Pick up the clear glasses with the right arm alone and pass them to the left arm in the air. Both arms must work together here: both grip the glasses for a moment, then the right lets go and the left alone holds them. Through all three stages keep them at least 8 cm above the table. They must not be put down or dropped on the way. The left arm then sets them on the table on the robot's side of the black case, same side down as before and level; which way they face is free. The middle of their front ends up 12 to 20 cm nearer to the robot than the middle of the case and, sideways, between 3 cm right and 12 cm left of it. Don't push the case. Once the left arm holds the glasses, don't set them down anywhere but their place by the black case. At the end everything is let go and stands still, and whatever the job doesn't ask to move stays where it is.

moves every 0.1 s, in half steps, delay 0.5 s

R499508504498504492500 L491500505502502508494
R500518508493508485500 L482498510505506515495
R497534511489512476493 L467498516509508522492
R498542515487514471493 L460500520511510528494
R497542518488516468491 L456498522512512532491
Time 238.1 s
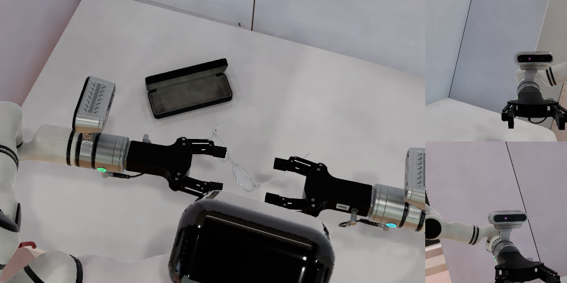C562 R523703341403505525526527593064e582671282 L505706347599511488491476403064e431671313

R498542515486516467495e492514452 L458498521514512533494
R498542515486516467493e502508460 L458496521514514531492
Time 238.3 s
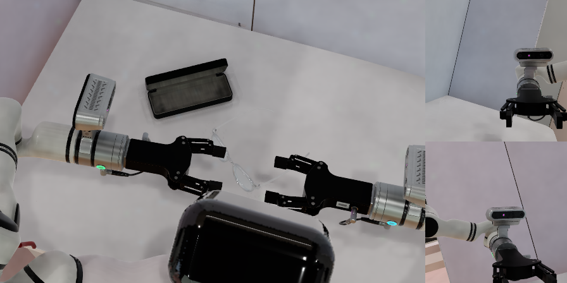C562 R523703342404509527528527592064e581673279 L505706348598514487490476403062e430671313

R505542517488516466495 L458498521512514532494
R506542519488516466493 L457494523512512532491
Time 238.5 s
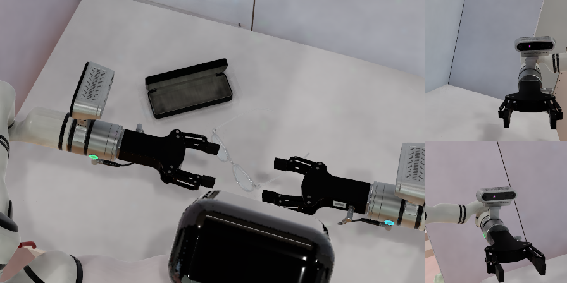C562 R523707344407519530535528589060e578676275 L501706349596523484490478403057e428670314

R499540519488516468495 L457494523514512531494
R499540519488516468494e510498499 L457496523512514532492
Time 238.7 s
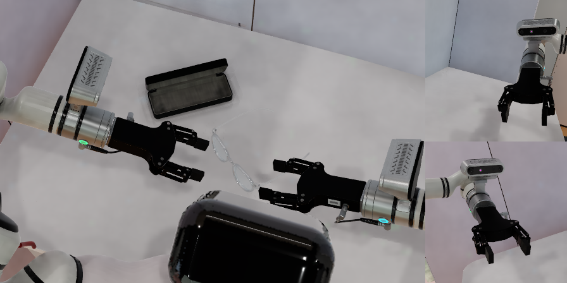C562 R522711346411531534543528586055e575678270 L497706351592535482488480403052e425667316

R499536517489514470500e521494506 L462496520511512530494
R508524512496508478500 L475494514508508519500
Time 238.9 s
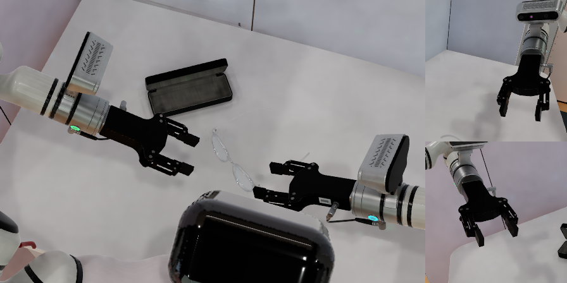C562 R522715347418543536551527582052e575678267 L493706353587545479486483403048e423664319

R506518513497506482500 L478496511507506515500
R503520511494508481500e517492520 L478498511505506517500
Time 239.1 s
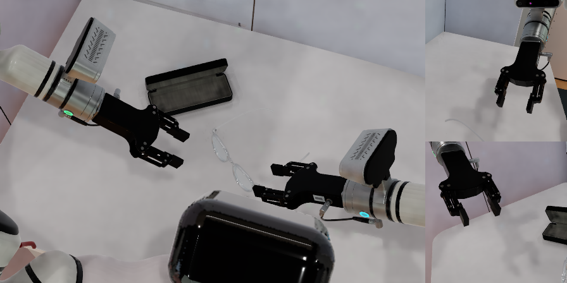C562 R522719349426555539558525577048e574679266 L488705356580555478484485403043e421661322

R497516509495504483500e523490522 L481498512507506517500
R505514511498504486500 L485498511506506513500
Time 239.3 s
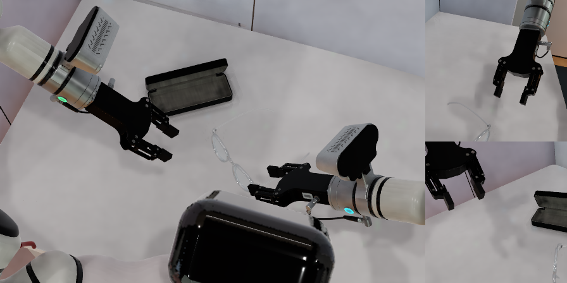C562 R521723350434564539565523572045e574679266 L484705358573565477481486403038e420657325

R507510508497504490500 L488498508503504510500
R501510504497502490500e520490519 L489498505502504508500
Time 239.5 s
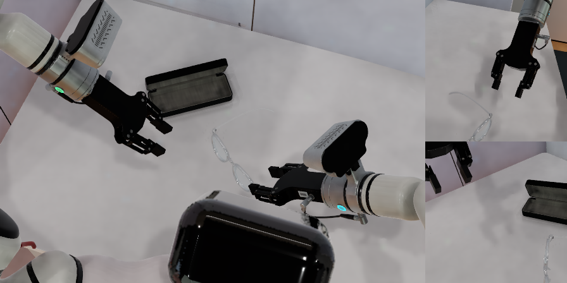C562 R522725352440569540569519570044e575678267 L482704359568570477479487403036e420655327

R499512504497504490500e526486523 L487498506503504510500
R505512509498504488500 L485498507503504510500e490478509
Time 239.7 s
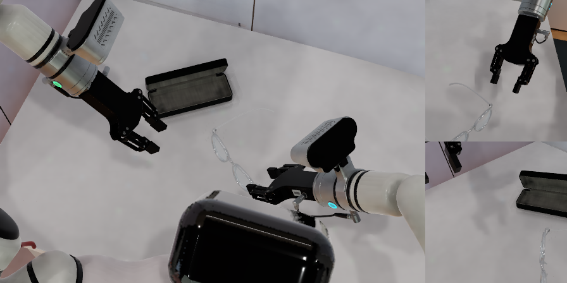C562 R521727352445574539572518567044e576678268 L480704360563574477478488403036e419653329

R505508509497504490500 L490498507505504509500e490480507
R501504502498500494500 L496496507
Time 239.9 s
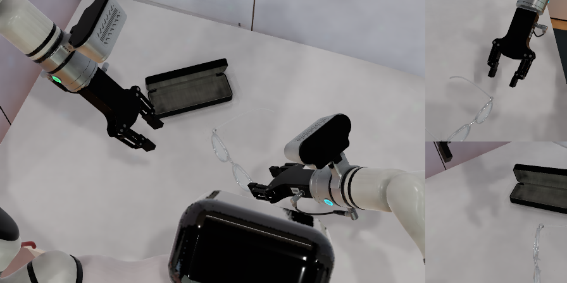C562 R522729353449576540574515566044e577677270 L478704361560577477477489403036e420652330

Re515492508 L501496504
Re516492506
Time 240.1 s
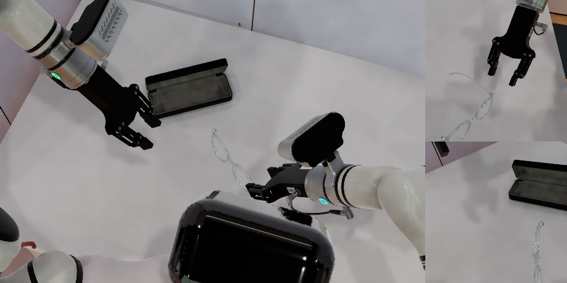C562 R521730353452578539575514565044e579676272 L477704361557578477476489404036e419650331

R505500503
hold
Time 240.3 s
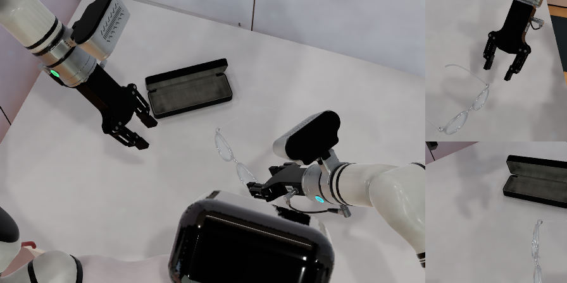C562 R522731355455580539577512563044e580675274 L476704361554581476475489404036e419649332

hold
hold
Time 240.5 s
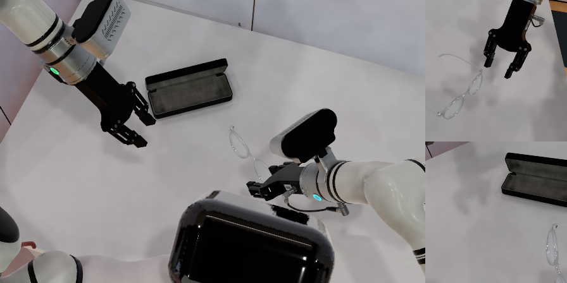C562 R522731354456581539577511563044e580675275 L475704362553582477475489404036e418648332

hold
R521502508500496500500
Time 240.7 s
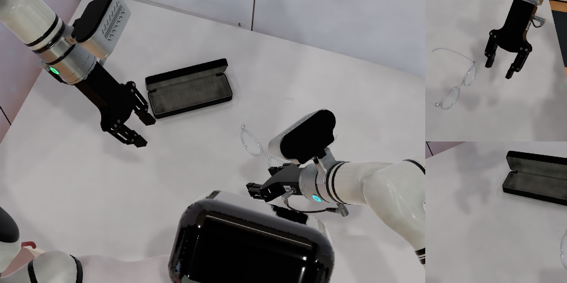C562 R522731354457581538577511563044e581674275 L475704362553582477475489404036e418648332

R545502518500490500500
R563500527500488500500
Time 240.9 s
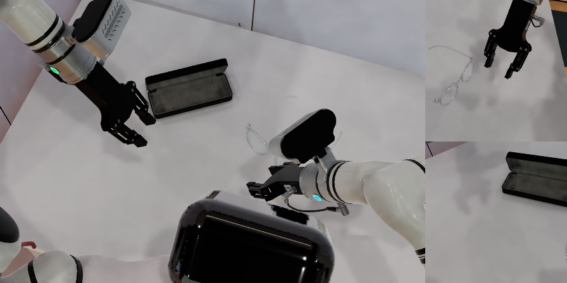C562 R522731355457581539577511564044e581674275 L475704362553582477475489404036e418648332

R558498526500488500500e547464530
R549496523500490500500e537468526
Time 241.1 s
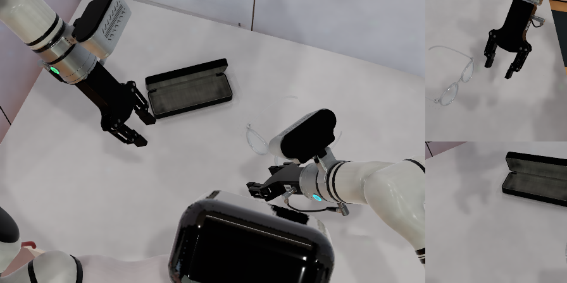C562 R522731355457581539577511563044e581674275 L475704362553582477475489404036e418648332

R539496519500492500500
R527498513
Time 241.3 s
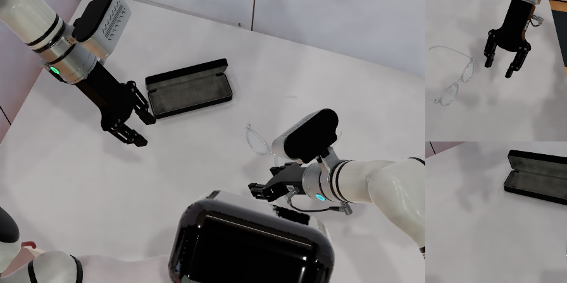C562 R524732355455581537575511566044e583673276 L475704362553582477475490404036e418648332

R522498510500496500500
R519500509500494500500
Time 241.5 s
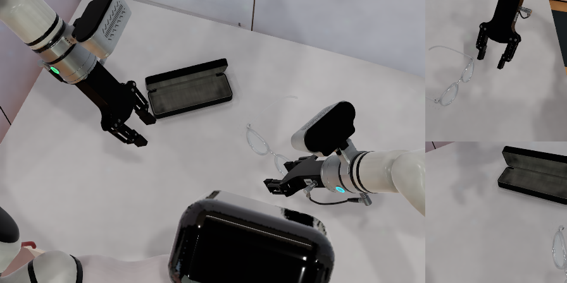C562 R531732357454582535571511569044e587670279 L475704362553582477475490404036e418648332

R519498509
R514498506500498500500
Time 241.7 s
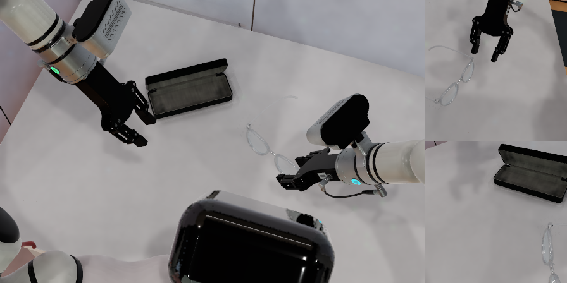C562 R535732360453582533569511572044e591667281 L475704362553582477475490404036e418648332

R514498504
R514498504500496500500
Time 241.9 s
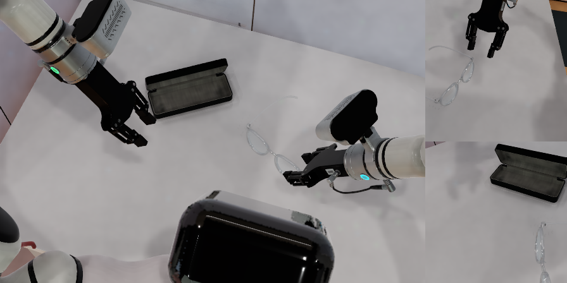C562 R538732361452582532568511573044e592666283 L475704362553582477475490404036e418648332

R514500506
R511498507
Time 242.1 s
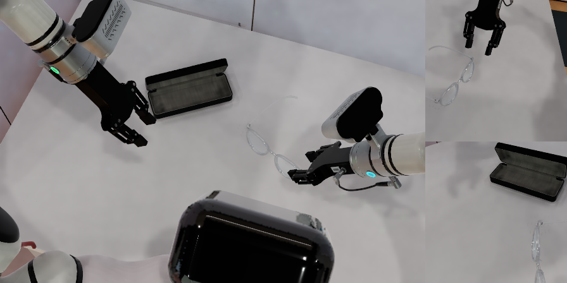C562 R540732362451582531566511574044e592665284 L475704362553582477475490404036e418648332

R505498503
hold
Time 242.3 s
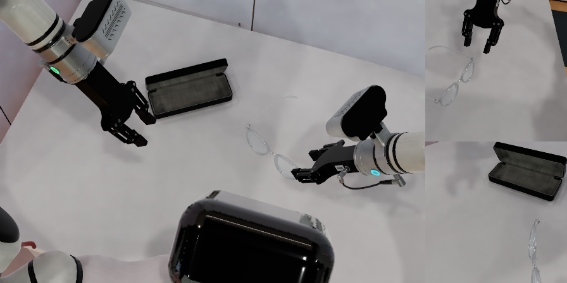C562 R541732362451582531566511574044e593664284 L475704362553582477475490404036e418648332

hold
hold
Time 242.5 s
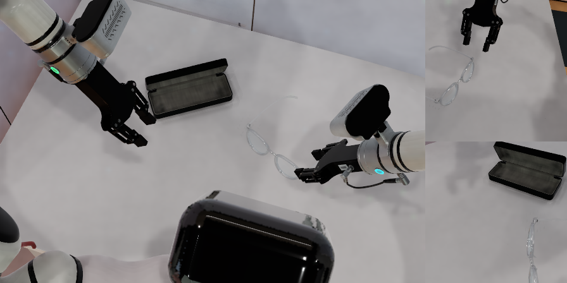C562 R543732362451582530565511575044e593664285 L475704362553582477475490404036e418648332

R486518510500498500500
R476534518
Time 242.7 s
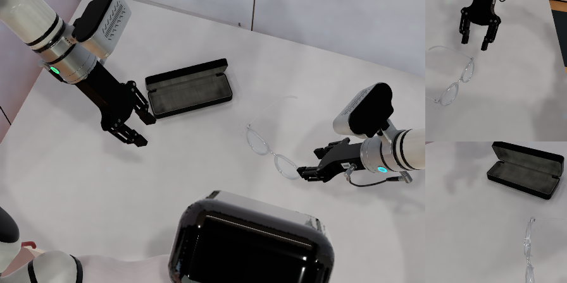C562 R543732363451582530565511575044e593663285 L475704362553582477475490404036e418648332

R474528516
R479524513
R483524512
R482522510
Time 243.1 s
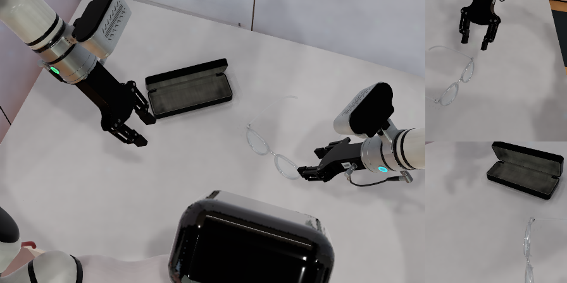C562 R543733363451582530565511576044e593663286 L475704362553582477475490404036e418648332

R483518507
R487514506
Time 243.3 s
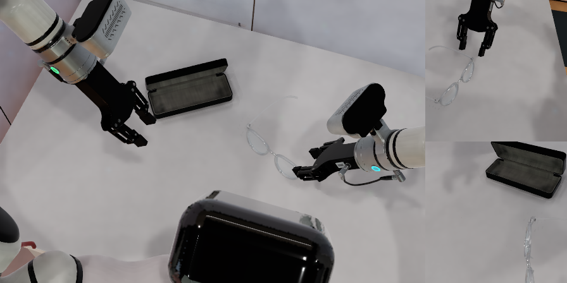C562 R541736365450582530564511576044e590664288 L475704362553582477475490404036e418648332

R491510505
R493508504
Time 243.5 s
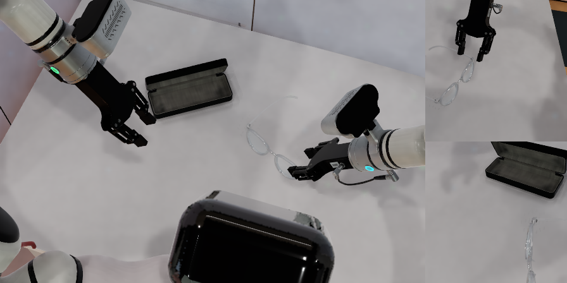C562 R540738366450582530564511576044e588664289 L475704362553582477475490404036e418648332

R491510505
R489510505
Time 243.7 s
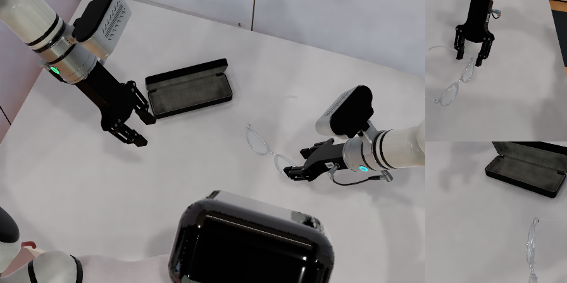C562 R538740367450582530564511576044e587664290 L475704362553582477475490404036e418648332

R489510505
R493506504
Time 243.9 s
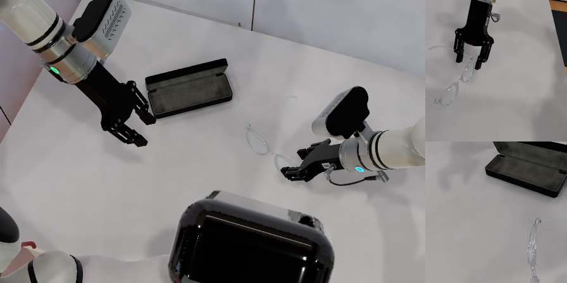C562 R537742367451582530564511576044e586664291 L475704362553582477475490404036e418648332

R494502502501498502460
R497498503501498502460e506494505
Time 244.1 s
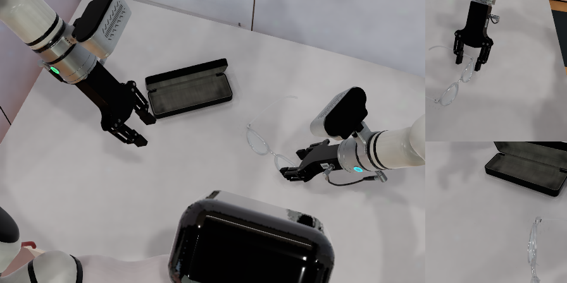C562 R537743368451582530564511576044e585664291 L475704362553582477475490404036e418648332

R496498501500500500469
R501500502502500499488
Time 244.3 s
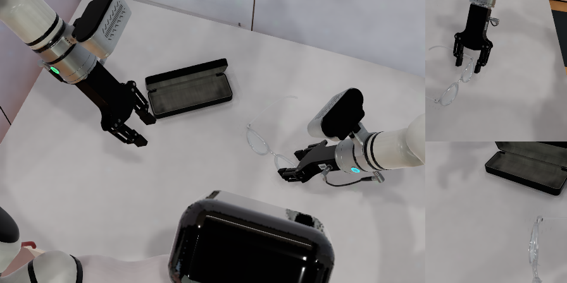C562 R536744368451582530564511576044e584664292 L475704362553582477475490404036e418648332

R502500501
hold
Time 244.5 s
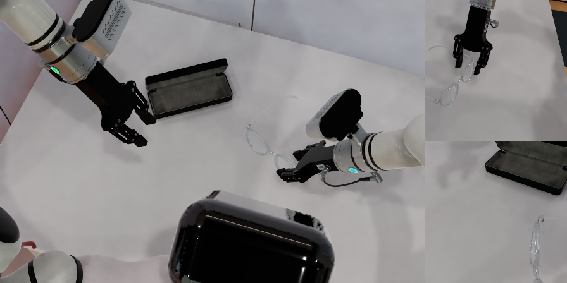C562 R536745368451582530564511576038e583664292 L475704362553582477475490404036e418648332

hold
hold
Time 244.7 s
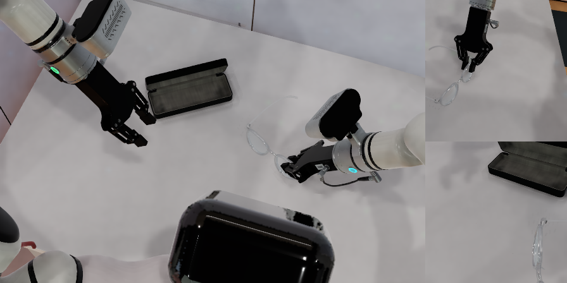C562 R535744368450581529563512577009e583664293 L475704362553582477475490404036e418648332

hold
hold
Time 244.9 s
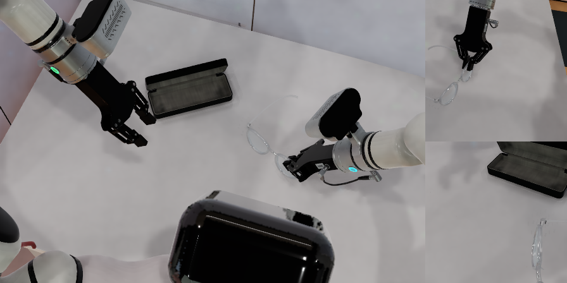C562 R535744369450581530563511577005e584663293 L475704362553582477475490404036e418648332

hold
R500478500499498498496
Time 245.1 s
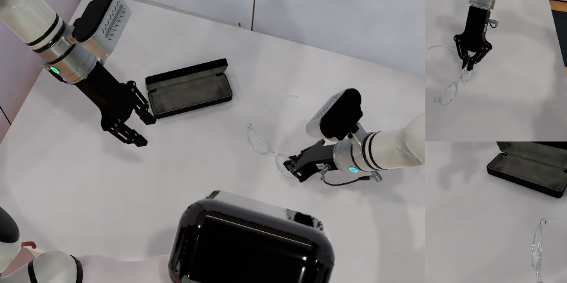C562 R535744369450581530563511577005e584663293 L475704362553582477475490404036e418648332

R500454500499494498496
R489426493500488500496
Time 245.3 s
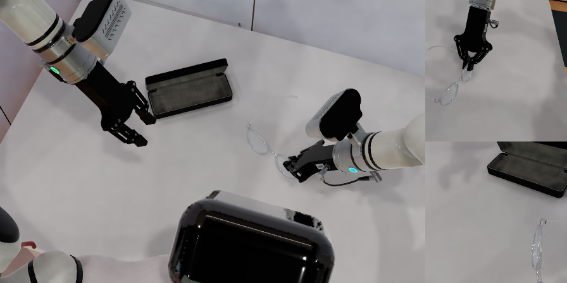C562 R535744368450581530563511577005e584663293 L475704362553582477475490404036e418648332

R478410484500486500496
R468424478500474500496
R467448474499464498496
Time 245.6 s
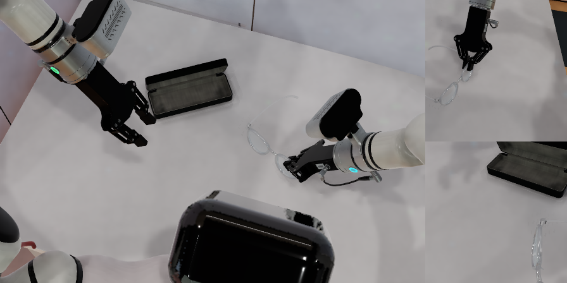C562 R535744368450581530563511577005e584663293 L475704362553582477475490404036e418648332

R456460472499462498496
R445462469500464500496
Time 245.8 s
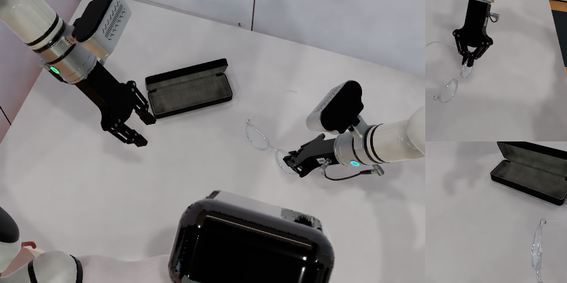C562 R535738368449581528561511578005e586662293 L475704362553582477475490404036e418648332

R461476476500476500496
R466482477500480500496
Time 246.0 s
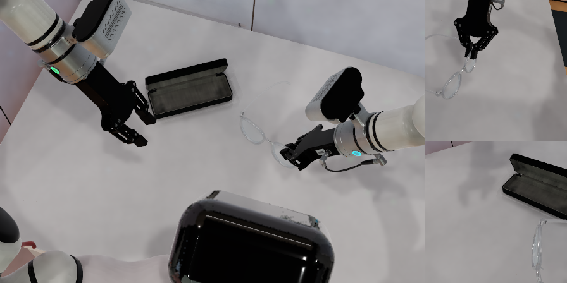C562 R532729367447581525556511582005e588659294 L475704362553582477475490404036e418648332

R466484477500480500496
R462484478498480501496
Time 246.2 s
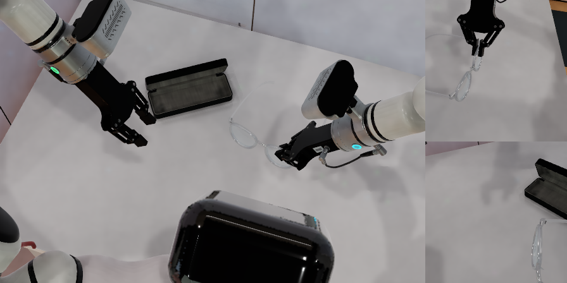C562 R528724364445582518545511589005e588656298 L475704362553582477475490404036e418648332

R471488481498484501496
R479490486500488500496
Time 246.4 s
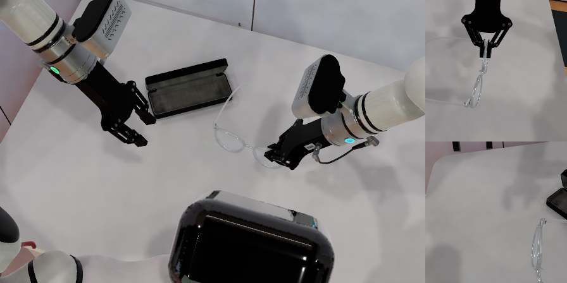C562 R523721361443582512534510593005e586654301 L475704362553582477475490404036e418648332

R483492486500490500496
R486494488499490498496
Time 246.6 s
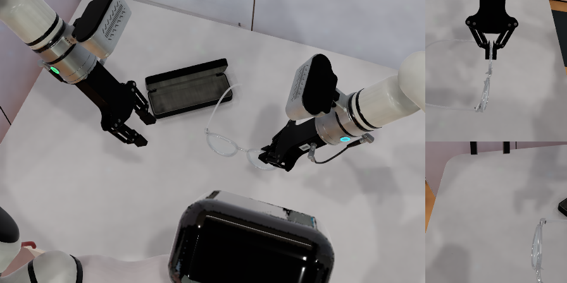C562 R521719359443582508528510595005e585653302 L475704362553582477475490404036e418648332

R484494490498492501496
R486496490498492501496
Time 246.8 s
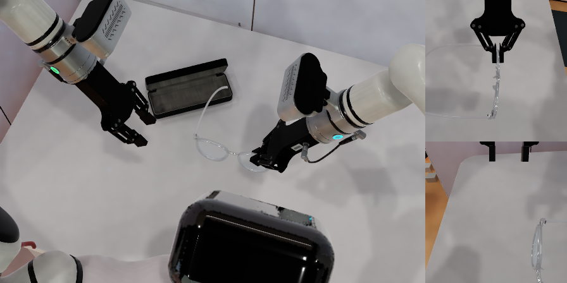C562 R517718357442582504522511597005e583651304 L475704362553582477475490404036e418648332

R486494490500494500496
R484492490500494500496
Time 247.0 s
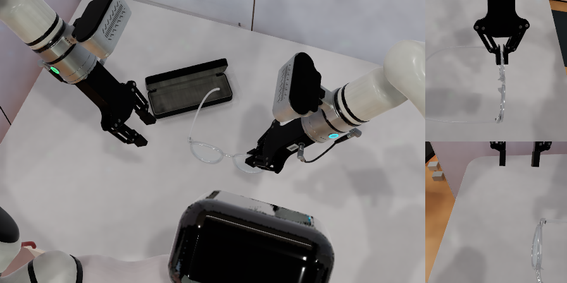C562 R516717356442582502519510598005e582651305 L475704362553582477475490404036e418648332

R489496493500494500496
R496500495
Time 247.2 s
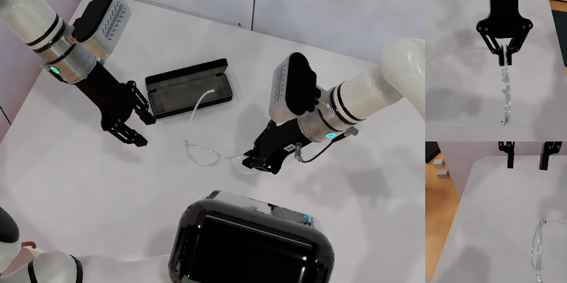C562 R514716355442582501516510598005e581650306 L475704362553582477475490404036e418648332

R499500496
R499500496
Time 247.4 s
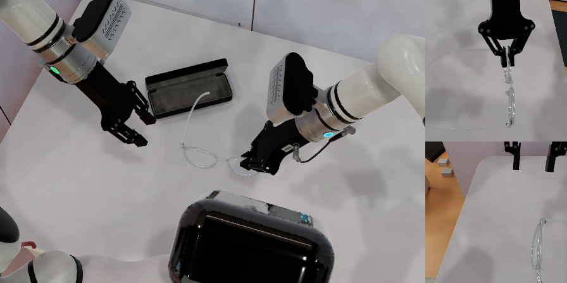C562 R513716355442582499514511598005e580650307 L475704362553582477475490404036e418648332

hold
hold
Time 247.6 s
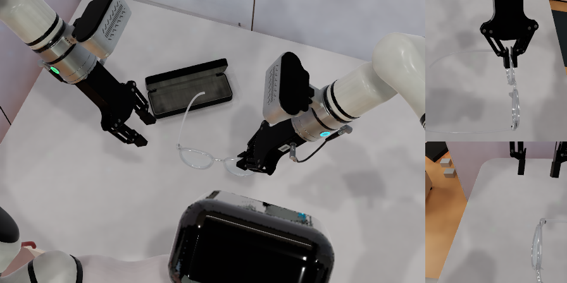C562 R512715354442582498512510599005e580649307 L475704362553582477475490404036e418648332

hold
hold
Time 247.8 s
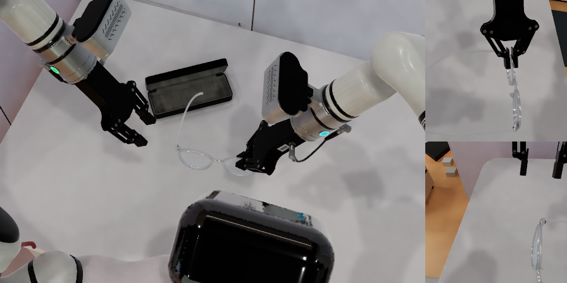C562 R512715354442582498511510599005e580649307 L475704362553582477475490404036e418648332

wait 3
L528506496
L555510489
L569518485499502496500
L559524486
L541520490
L529520491
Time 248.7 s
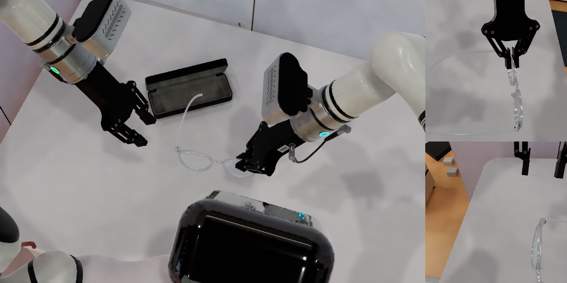C562 R512715354442582497511511599005e580649307 L476704362553582477475489404036e419648332

L522524491
L518524490
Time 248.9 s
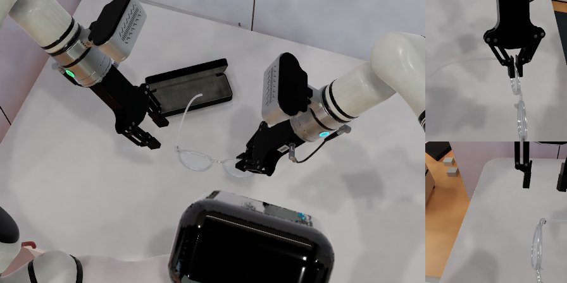C562 R512715354442582497511511599005e580649307 L482705361553582477475490404036e421650332

L512520492
L509516495
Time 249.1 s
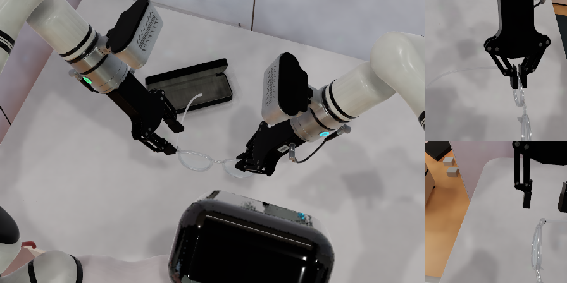C562 R512715354442582497511511599005e580649307 L487707360554581477475489404036e423652332

L509514495
L507514496
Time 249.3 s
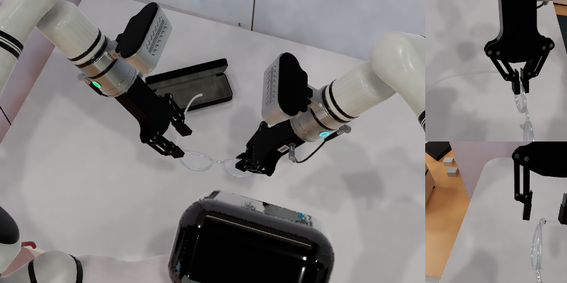C562 R512715354442582497511511599005e580649307 L490709359554581477475490404036e425653332

L506516494
L506516494
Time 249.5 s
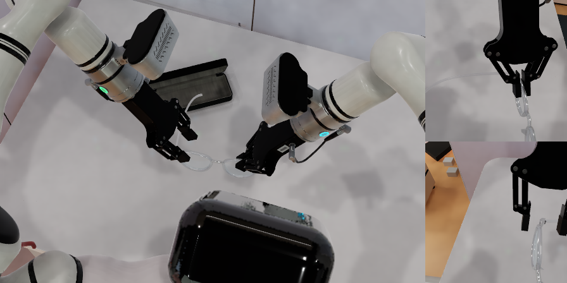C562 R512715354442582497511511599005e580649307 L492711359554581477474490404036e426655331

L505512494
L501506498500500500464
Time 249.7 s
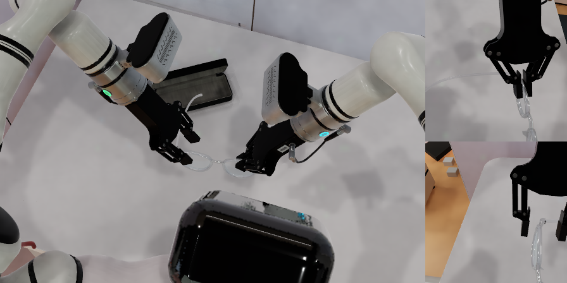C562 R512715354442582497511511599005e580649307 L493712358554581477474490404036e426655331

L498504499500500500464
L498502499500500500476
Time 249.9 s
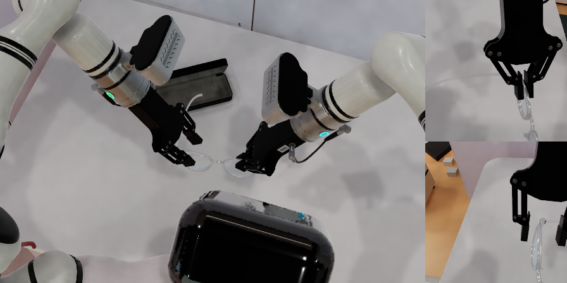C562 R512715354442582497511511599005e580649307 L494713358554581477474490404036e427656331

L498502501500500500495
L498502501500500500495
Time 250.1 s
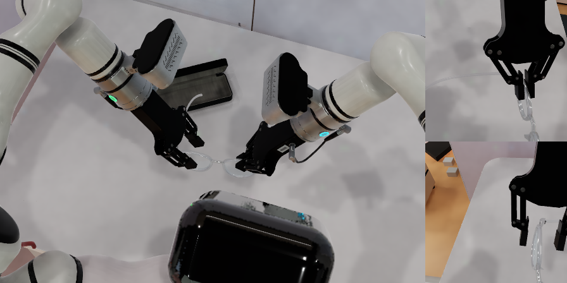C562 R512715354442582497511511599005e580649307 L494715358554581477475490404036e427656330

L500502500500500500495
hold
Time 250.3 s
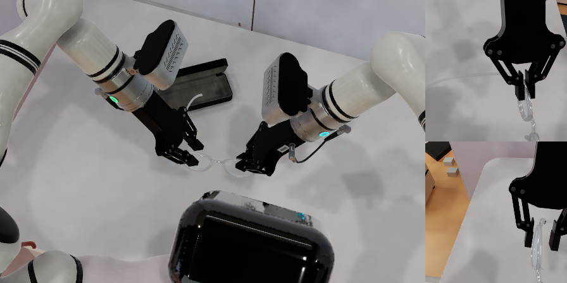C562 R512715354442582498511511599005e580649307 L495715357554581477475489404015e427657330

hold
hold
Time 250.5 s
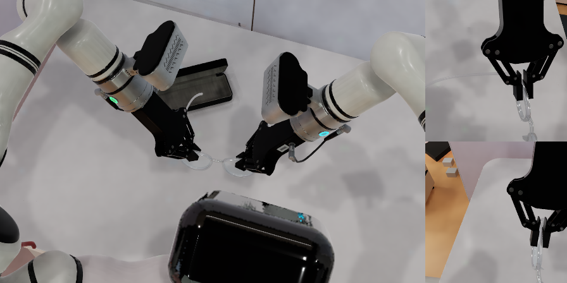C562 R512715354442582498511510599005e580649307 L495715357554581477474489404005e427657330

hold
R500500500500500500520
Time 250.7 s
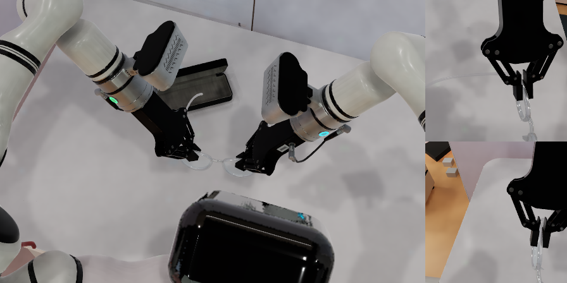C562 R512715354442582498511511599005e580649307 L495715357554581477474489404005e427657330

R500500500500500500520
R500500500500500500516
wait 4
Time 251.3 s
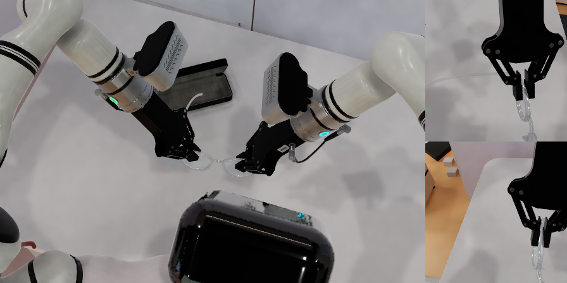C562 R512715353443582497511511599014e580649307 L494715357554581477474490404005e427657330

R509486502500500500520
R520472502500500500520
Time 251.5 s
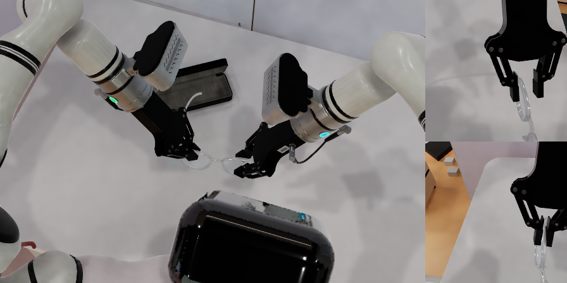C562 R512715353443582497511511599023e580649307 L494715358554581477475490404005e427657330

R537454504500500500521
R547446503500500500511
R534462502500502500506
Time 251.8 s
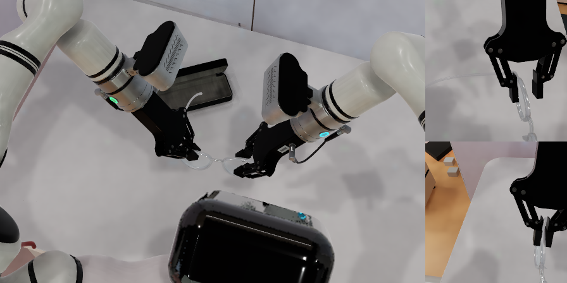C562 R512715353443582497511511599023e580649307 L494715357554581477475490404005e427657330

R541470496499502498510 L490500503500494500495
R555468488500500500509 L481502506500486500495
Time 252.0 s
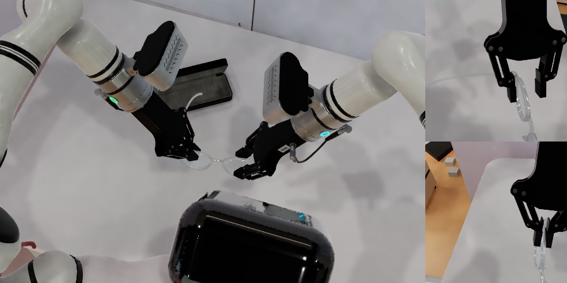C562 R512713353442582497510511599035e580648307 L494715357554581477474490404005e427657330

R556470493500502500506 L480502508500486500495
R552480491499502498506 L468504512501476502495
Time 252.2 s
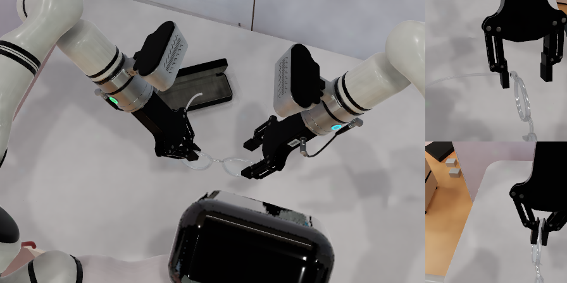C562 R516709353442582497510511599047e583647307 L494715357554581477474490404005e427657330

R548484487500500500506 L455502516501466502495
R533492492 L444508515501462502495
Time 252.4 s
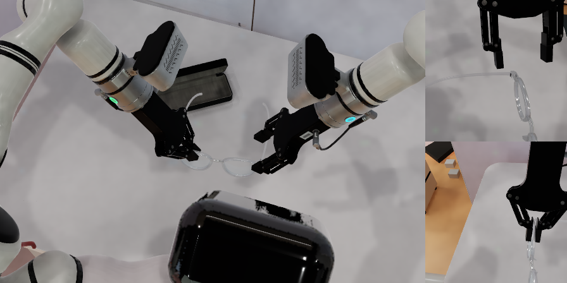C562 R519705353442582497510511599051e586645307 L494715357554581477475489404005e427657330

R514498498 L444508517500460500495
L446508516500460500495
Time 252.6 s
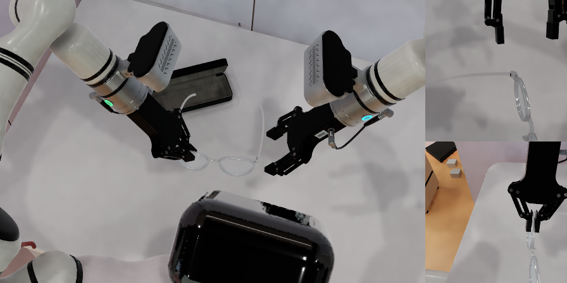C562 R525702352442582497510511599058e589644306 L492715357555581479479489403005e425658328

L448508516501462502495
L452510515501462502495
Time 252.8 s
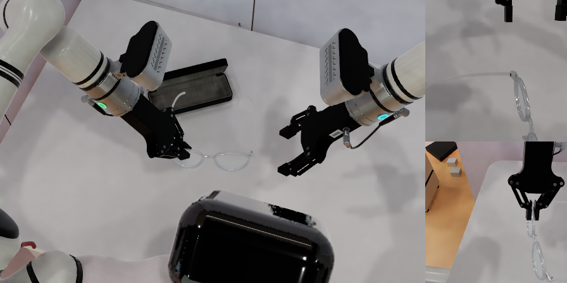C562 R529700351442582497510511599061e592643305 L490715358557581484488489401005e422659324

L456512513500462500495
L457514511500460500495
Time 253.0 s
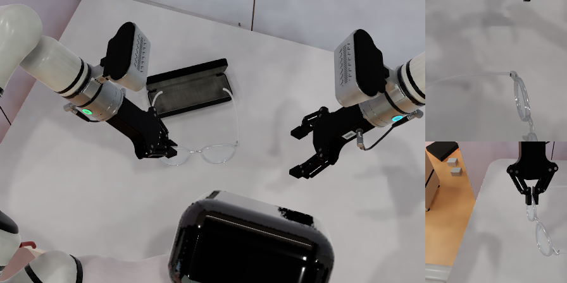C562 R532699351442582497511511599063e594643304 L484716360558581492502489401005e418661319

L461516510500460500495
L461522510502462499495
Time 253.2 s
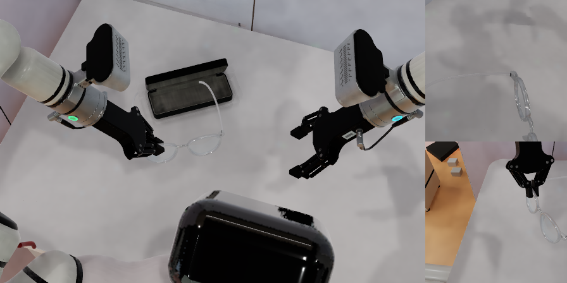C562 R532699351442582497510511599063e594643304 L479716362558581500516489402005e415663313

L460526512502462499495
L464544511500460500495
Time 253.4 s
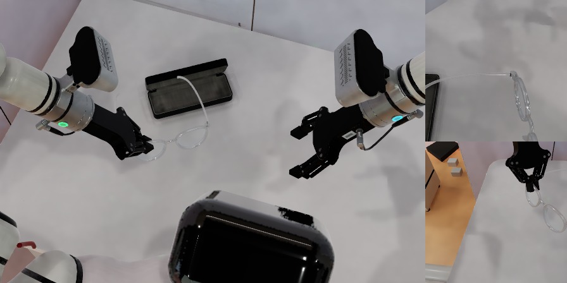C562 R532699351442582497510511599063e594643304 L474717363557581508529489405005e413664307

L467560510500460500495
L482566503498466501495
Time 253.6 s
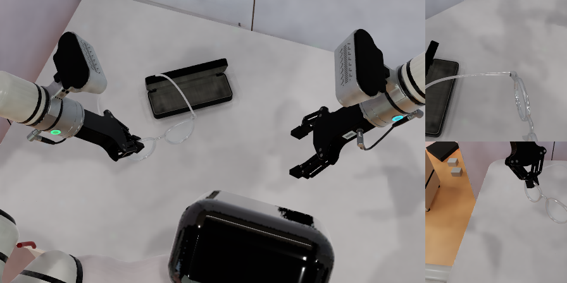C562 R532699351442582497511511599063e594643304 L470719364556582516542489410005e412666301

L496558501500472500495
L502548501500478500495
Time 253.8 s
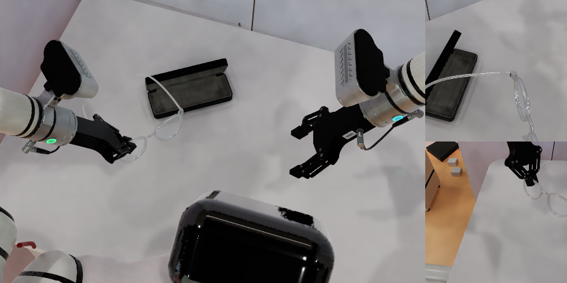C562 R532699351442582497511511599063e594643304 L466721365553581524554489416005e413668295

L500534500500484500495
L500526500500490500495
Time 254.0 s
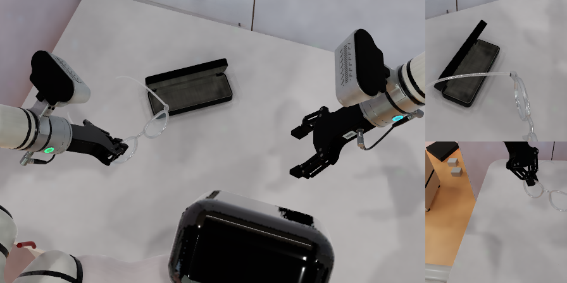C562 R532699351442582497511511599063e594643304 L462726366549581531565489425005e415671289

L500524500500492500495e493496490
L500524500500494500495e485492492
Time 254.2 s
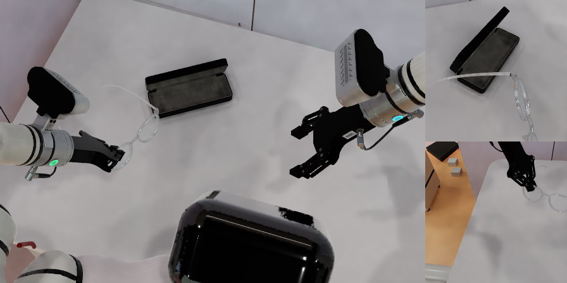C562 R532699351442582497511511599063e594643304 L461732367545582536573489433005e419673284

L494518502501496502495
L494516502500494500495
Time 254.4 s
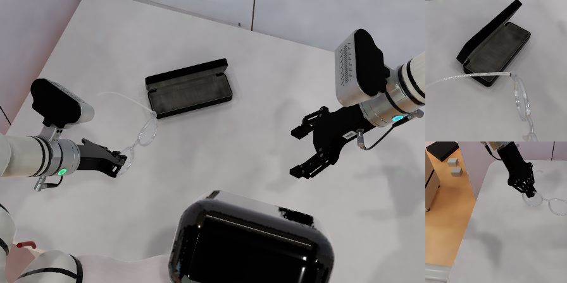C562 R532699351442582497511511599063e594643304 L461736367542582539578489438005e423675281

L498510501
L499510498e483492499
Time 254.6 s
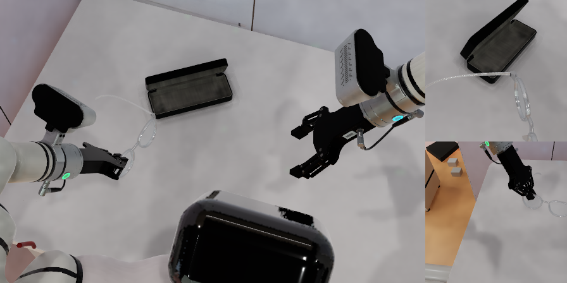C562 R532699351442582497511511599063e594643304 L462739367541581541580489441005e424675280

L500512500e480490502
L494514502
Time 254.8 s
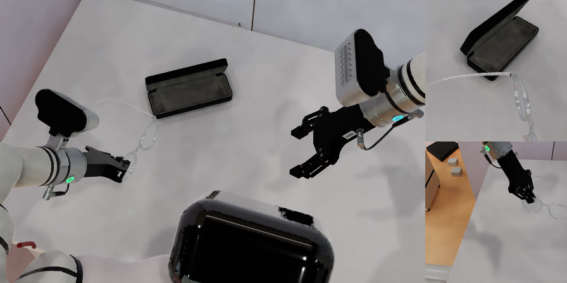C562 R532699351442582497511511599063e594643304 L462741367541582541581489442005e423675279

L494510502
L498504501
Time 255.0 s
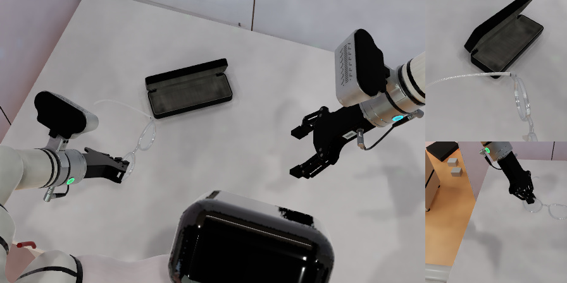C562 R532699351442582497511511599063e594643304 L461742367540581542582489444005e423675279

hold
hold
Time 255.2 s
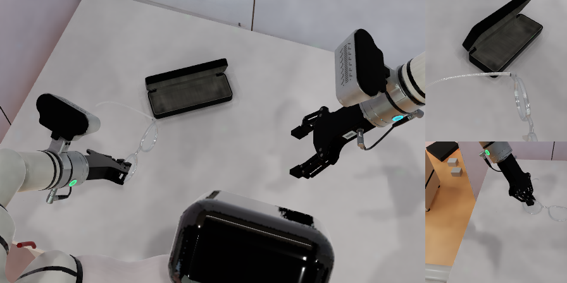C562 R532699351442582497511511599063e594643304 L462743367540581542582488444005e422674278

hold
hold
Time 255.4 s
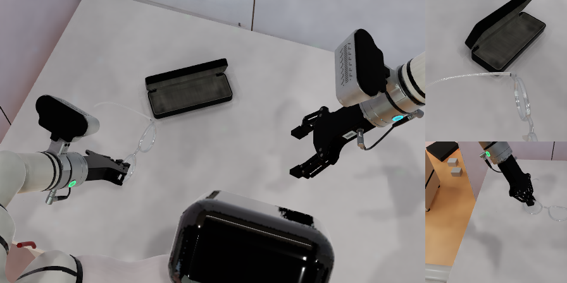C562 R532699351442582497511511599063e594643304 L461744367540581542582489444005e421674278

L499502498500500500519
L499502498500500500519
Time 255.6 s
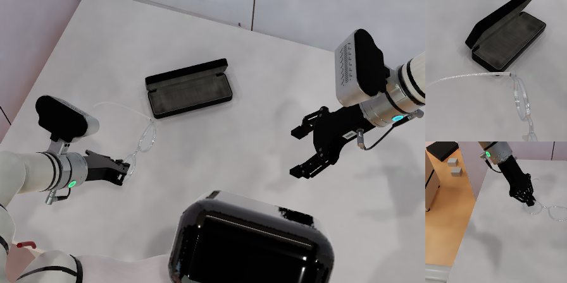C562 R532699351442582497511511599063e594643304 L461744367540581543582489444005e421674278

L500500500500500500515
hold
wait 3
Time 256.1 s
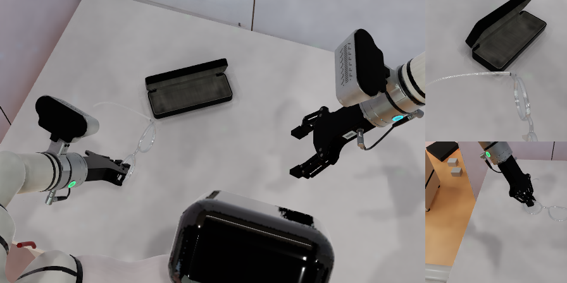C562 R532699351442582497511511599063e594643304 L461745367540581542582489444014e421674278

L493484492500500500523
L485466484500500500523
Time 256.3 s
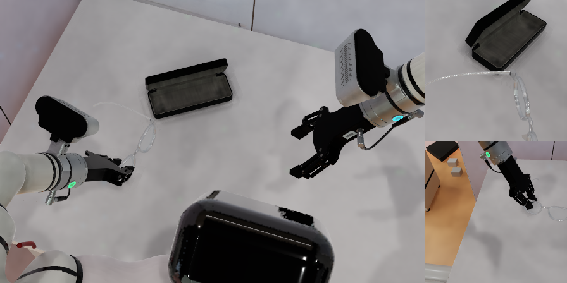C562 R532699351442582497511511599063e594643304 L461745367540581542582489444022e421674278

L477438478501500502526
L472418475501500502514
L481420485500500500515
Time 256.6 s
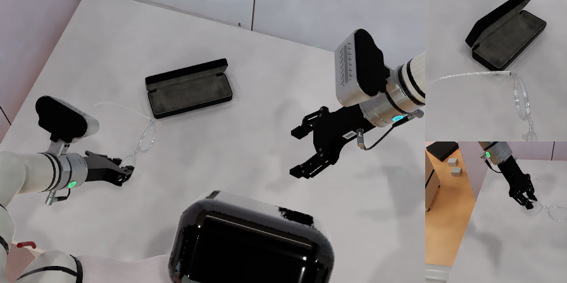C562 R532699351442582497511511599063e594643304 L461745367540581542582489444022e421674278

L489434491498500501509
L497462497501502502505
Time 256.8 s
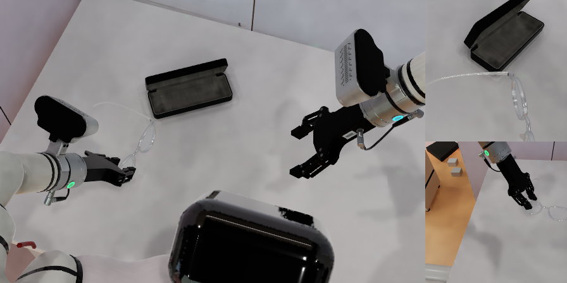C562 R532699351442582497511511599063e594643304 L461742366540581542582489443036e420673277

L501486502
hold
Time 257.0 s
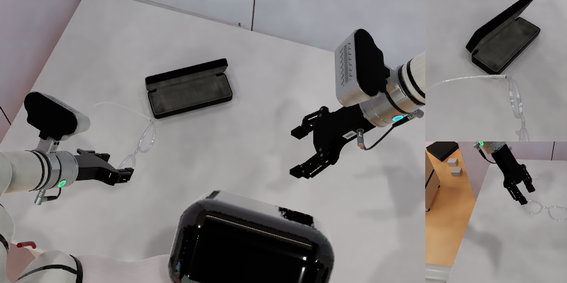C562 R532699351442582497511511599063e594643304 L459735364540581542582489444051e418671276

hold
hold
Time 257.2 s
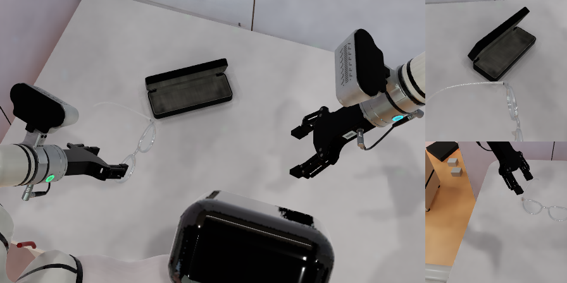C562 R532699351442582497511511599063e594643304 L457728362540581542582488444060e415669275

hold
hold
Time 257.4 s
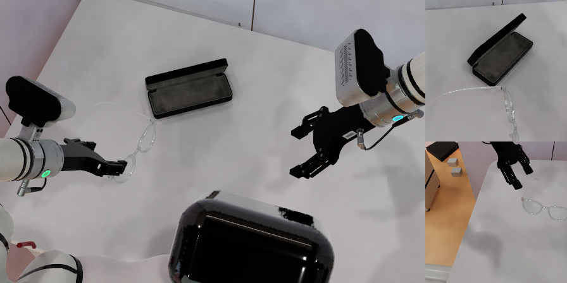C562 R532699351442582497511511599063e594643304 L457724362540581542582489443062e413669276

hold
hold
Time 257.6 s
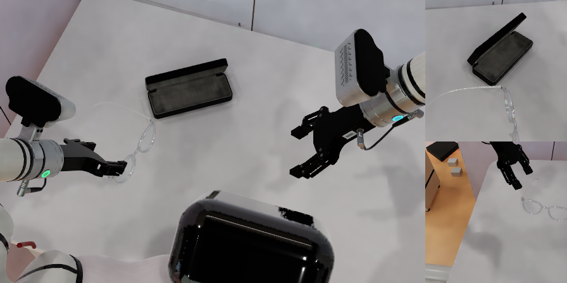C562 R532699351442582497511511599063e594643304 L457724362540581542582489443062e413669276

hold
hold
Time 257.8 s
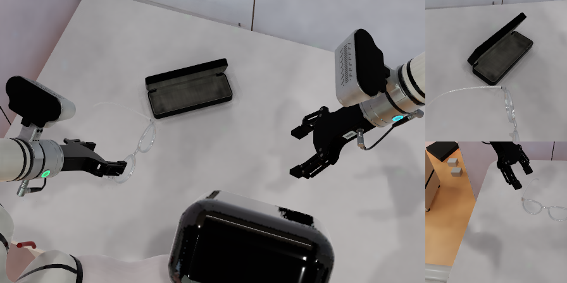C562 R532699351442582497511511599063e594643304 L457724362540581542582489443062e413669276

hold
hold
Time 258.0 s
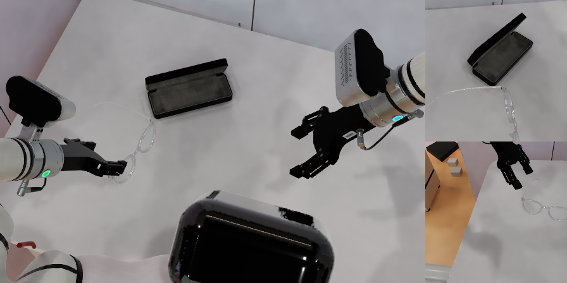C562 R532699351442582497511511599063e594643304 L457724362540581542582489443062e413669276

hold
hold
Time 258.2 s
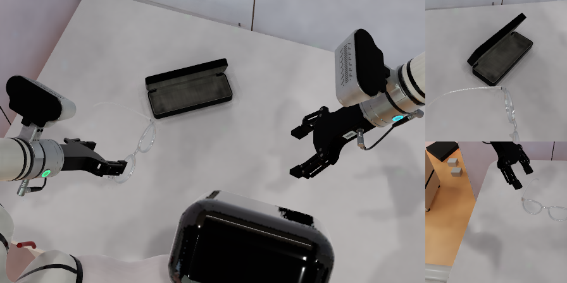C562 R532699351442582497511511599063e594643304 L457724362540581542582489443062e413669276

done
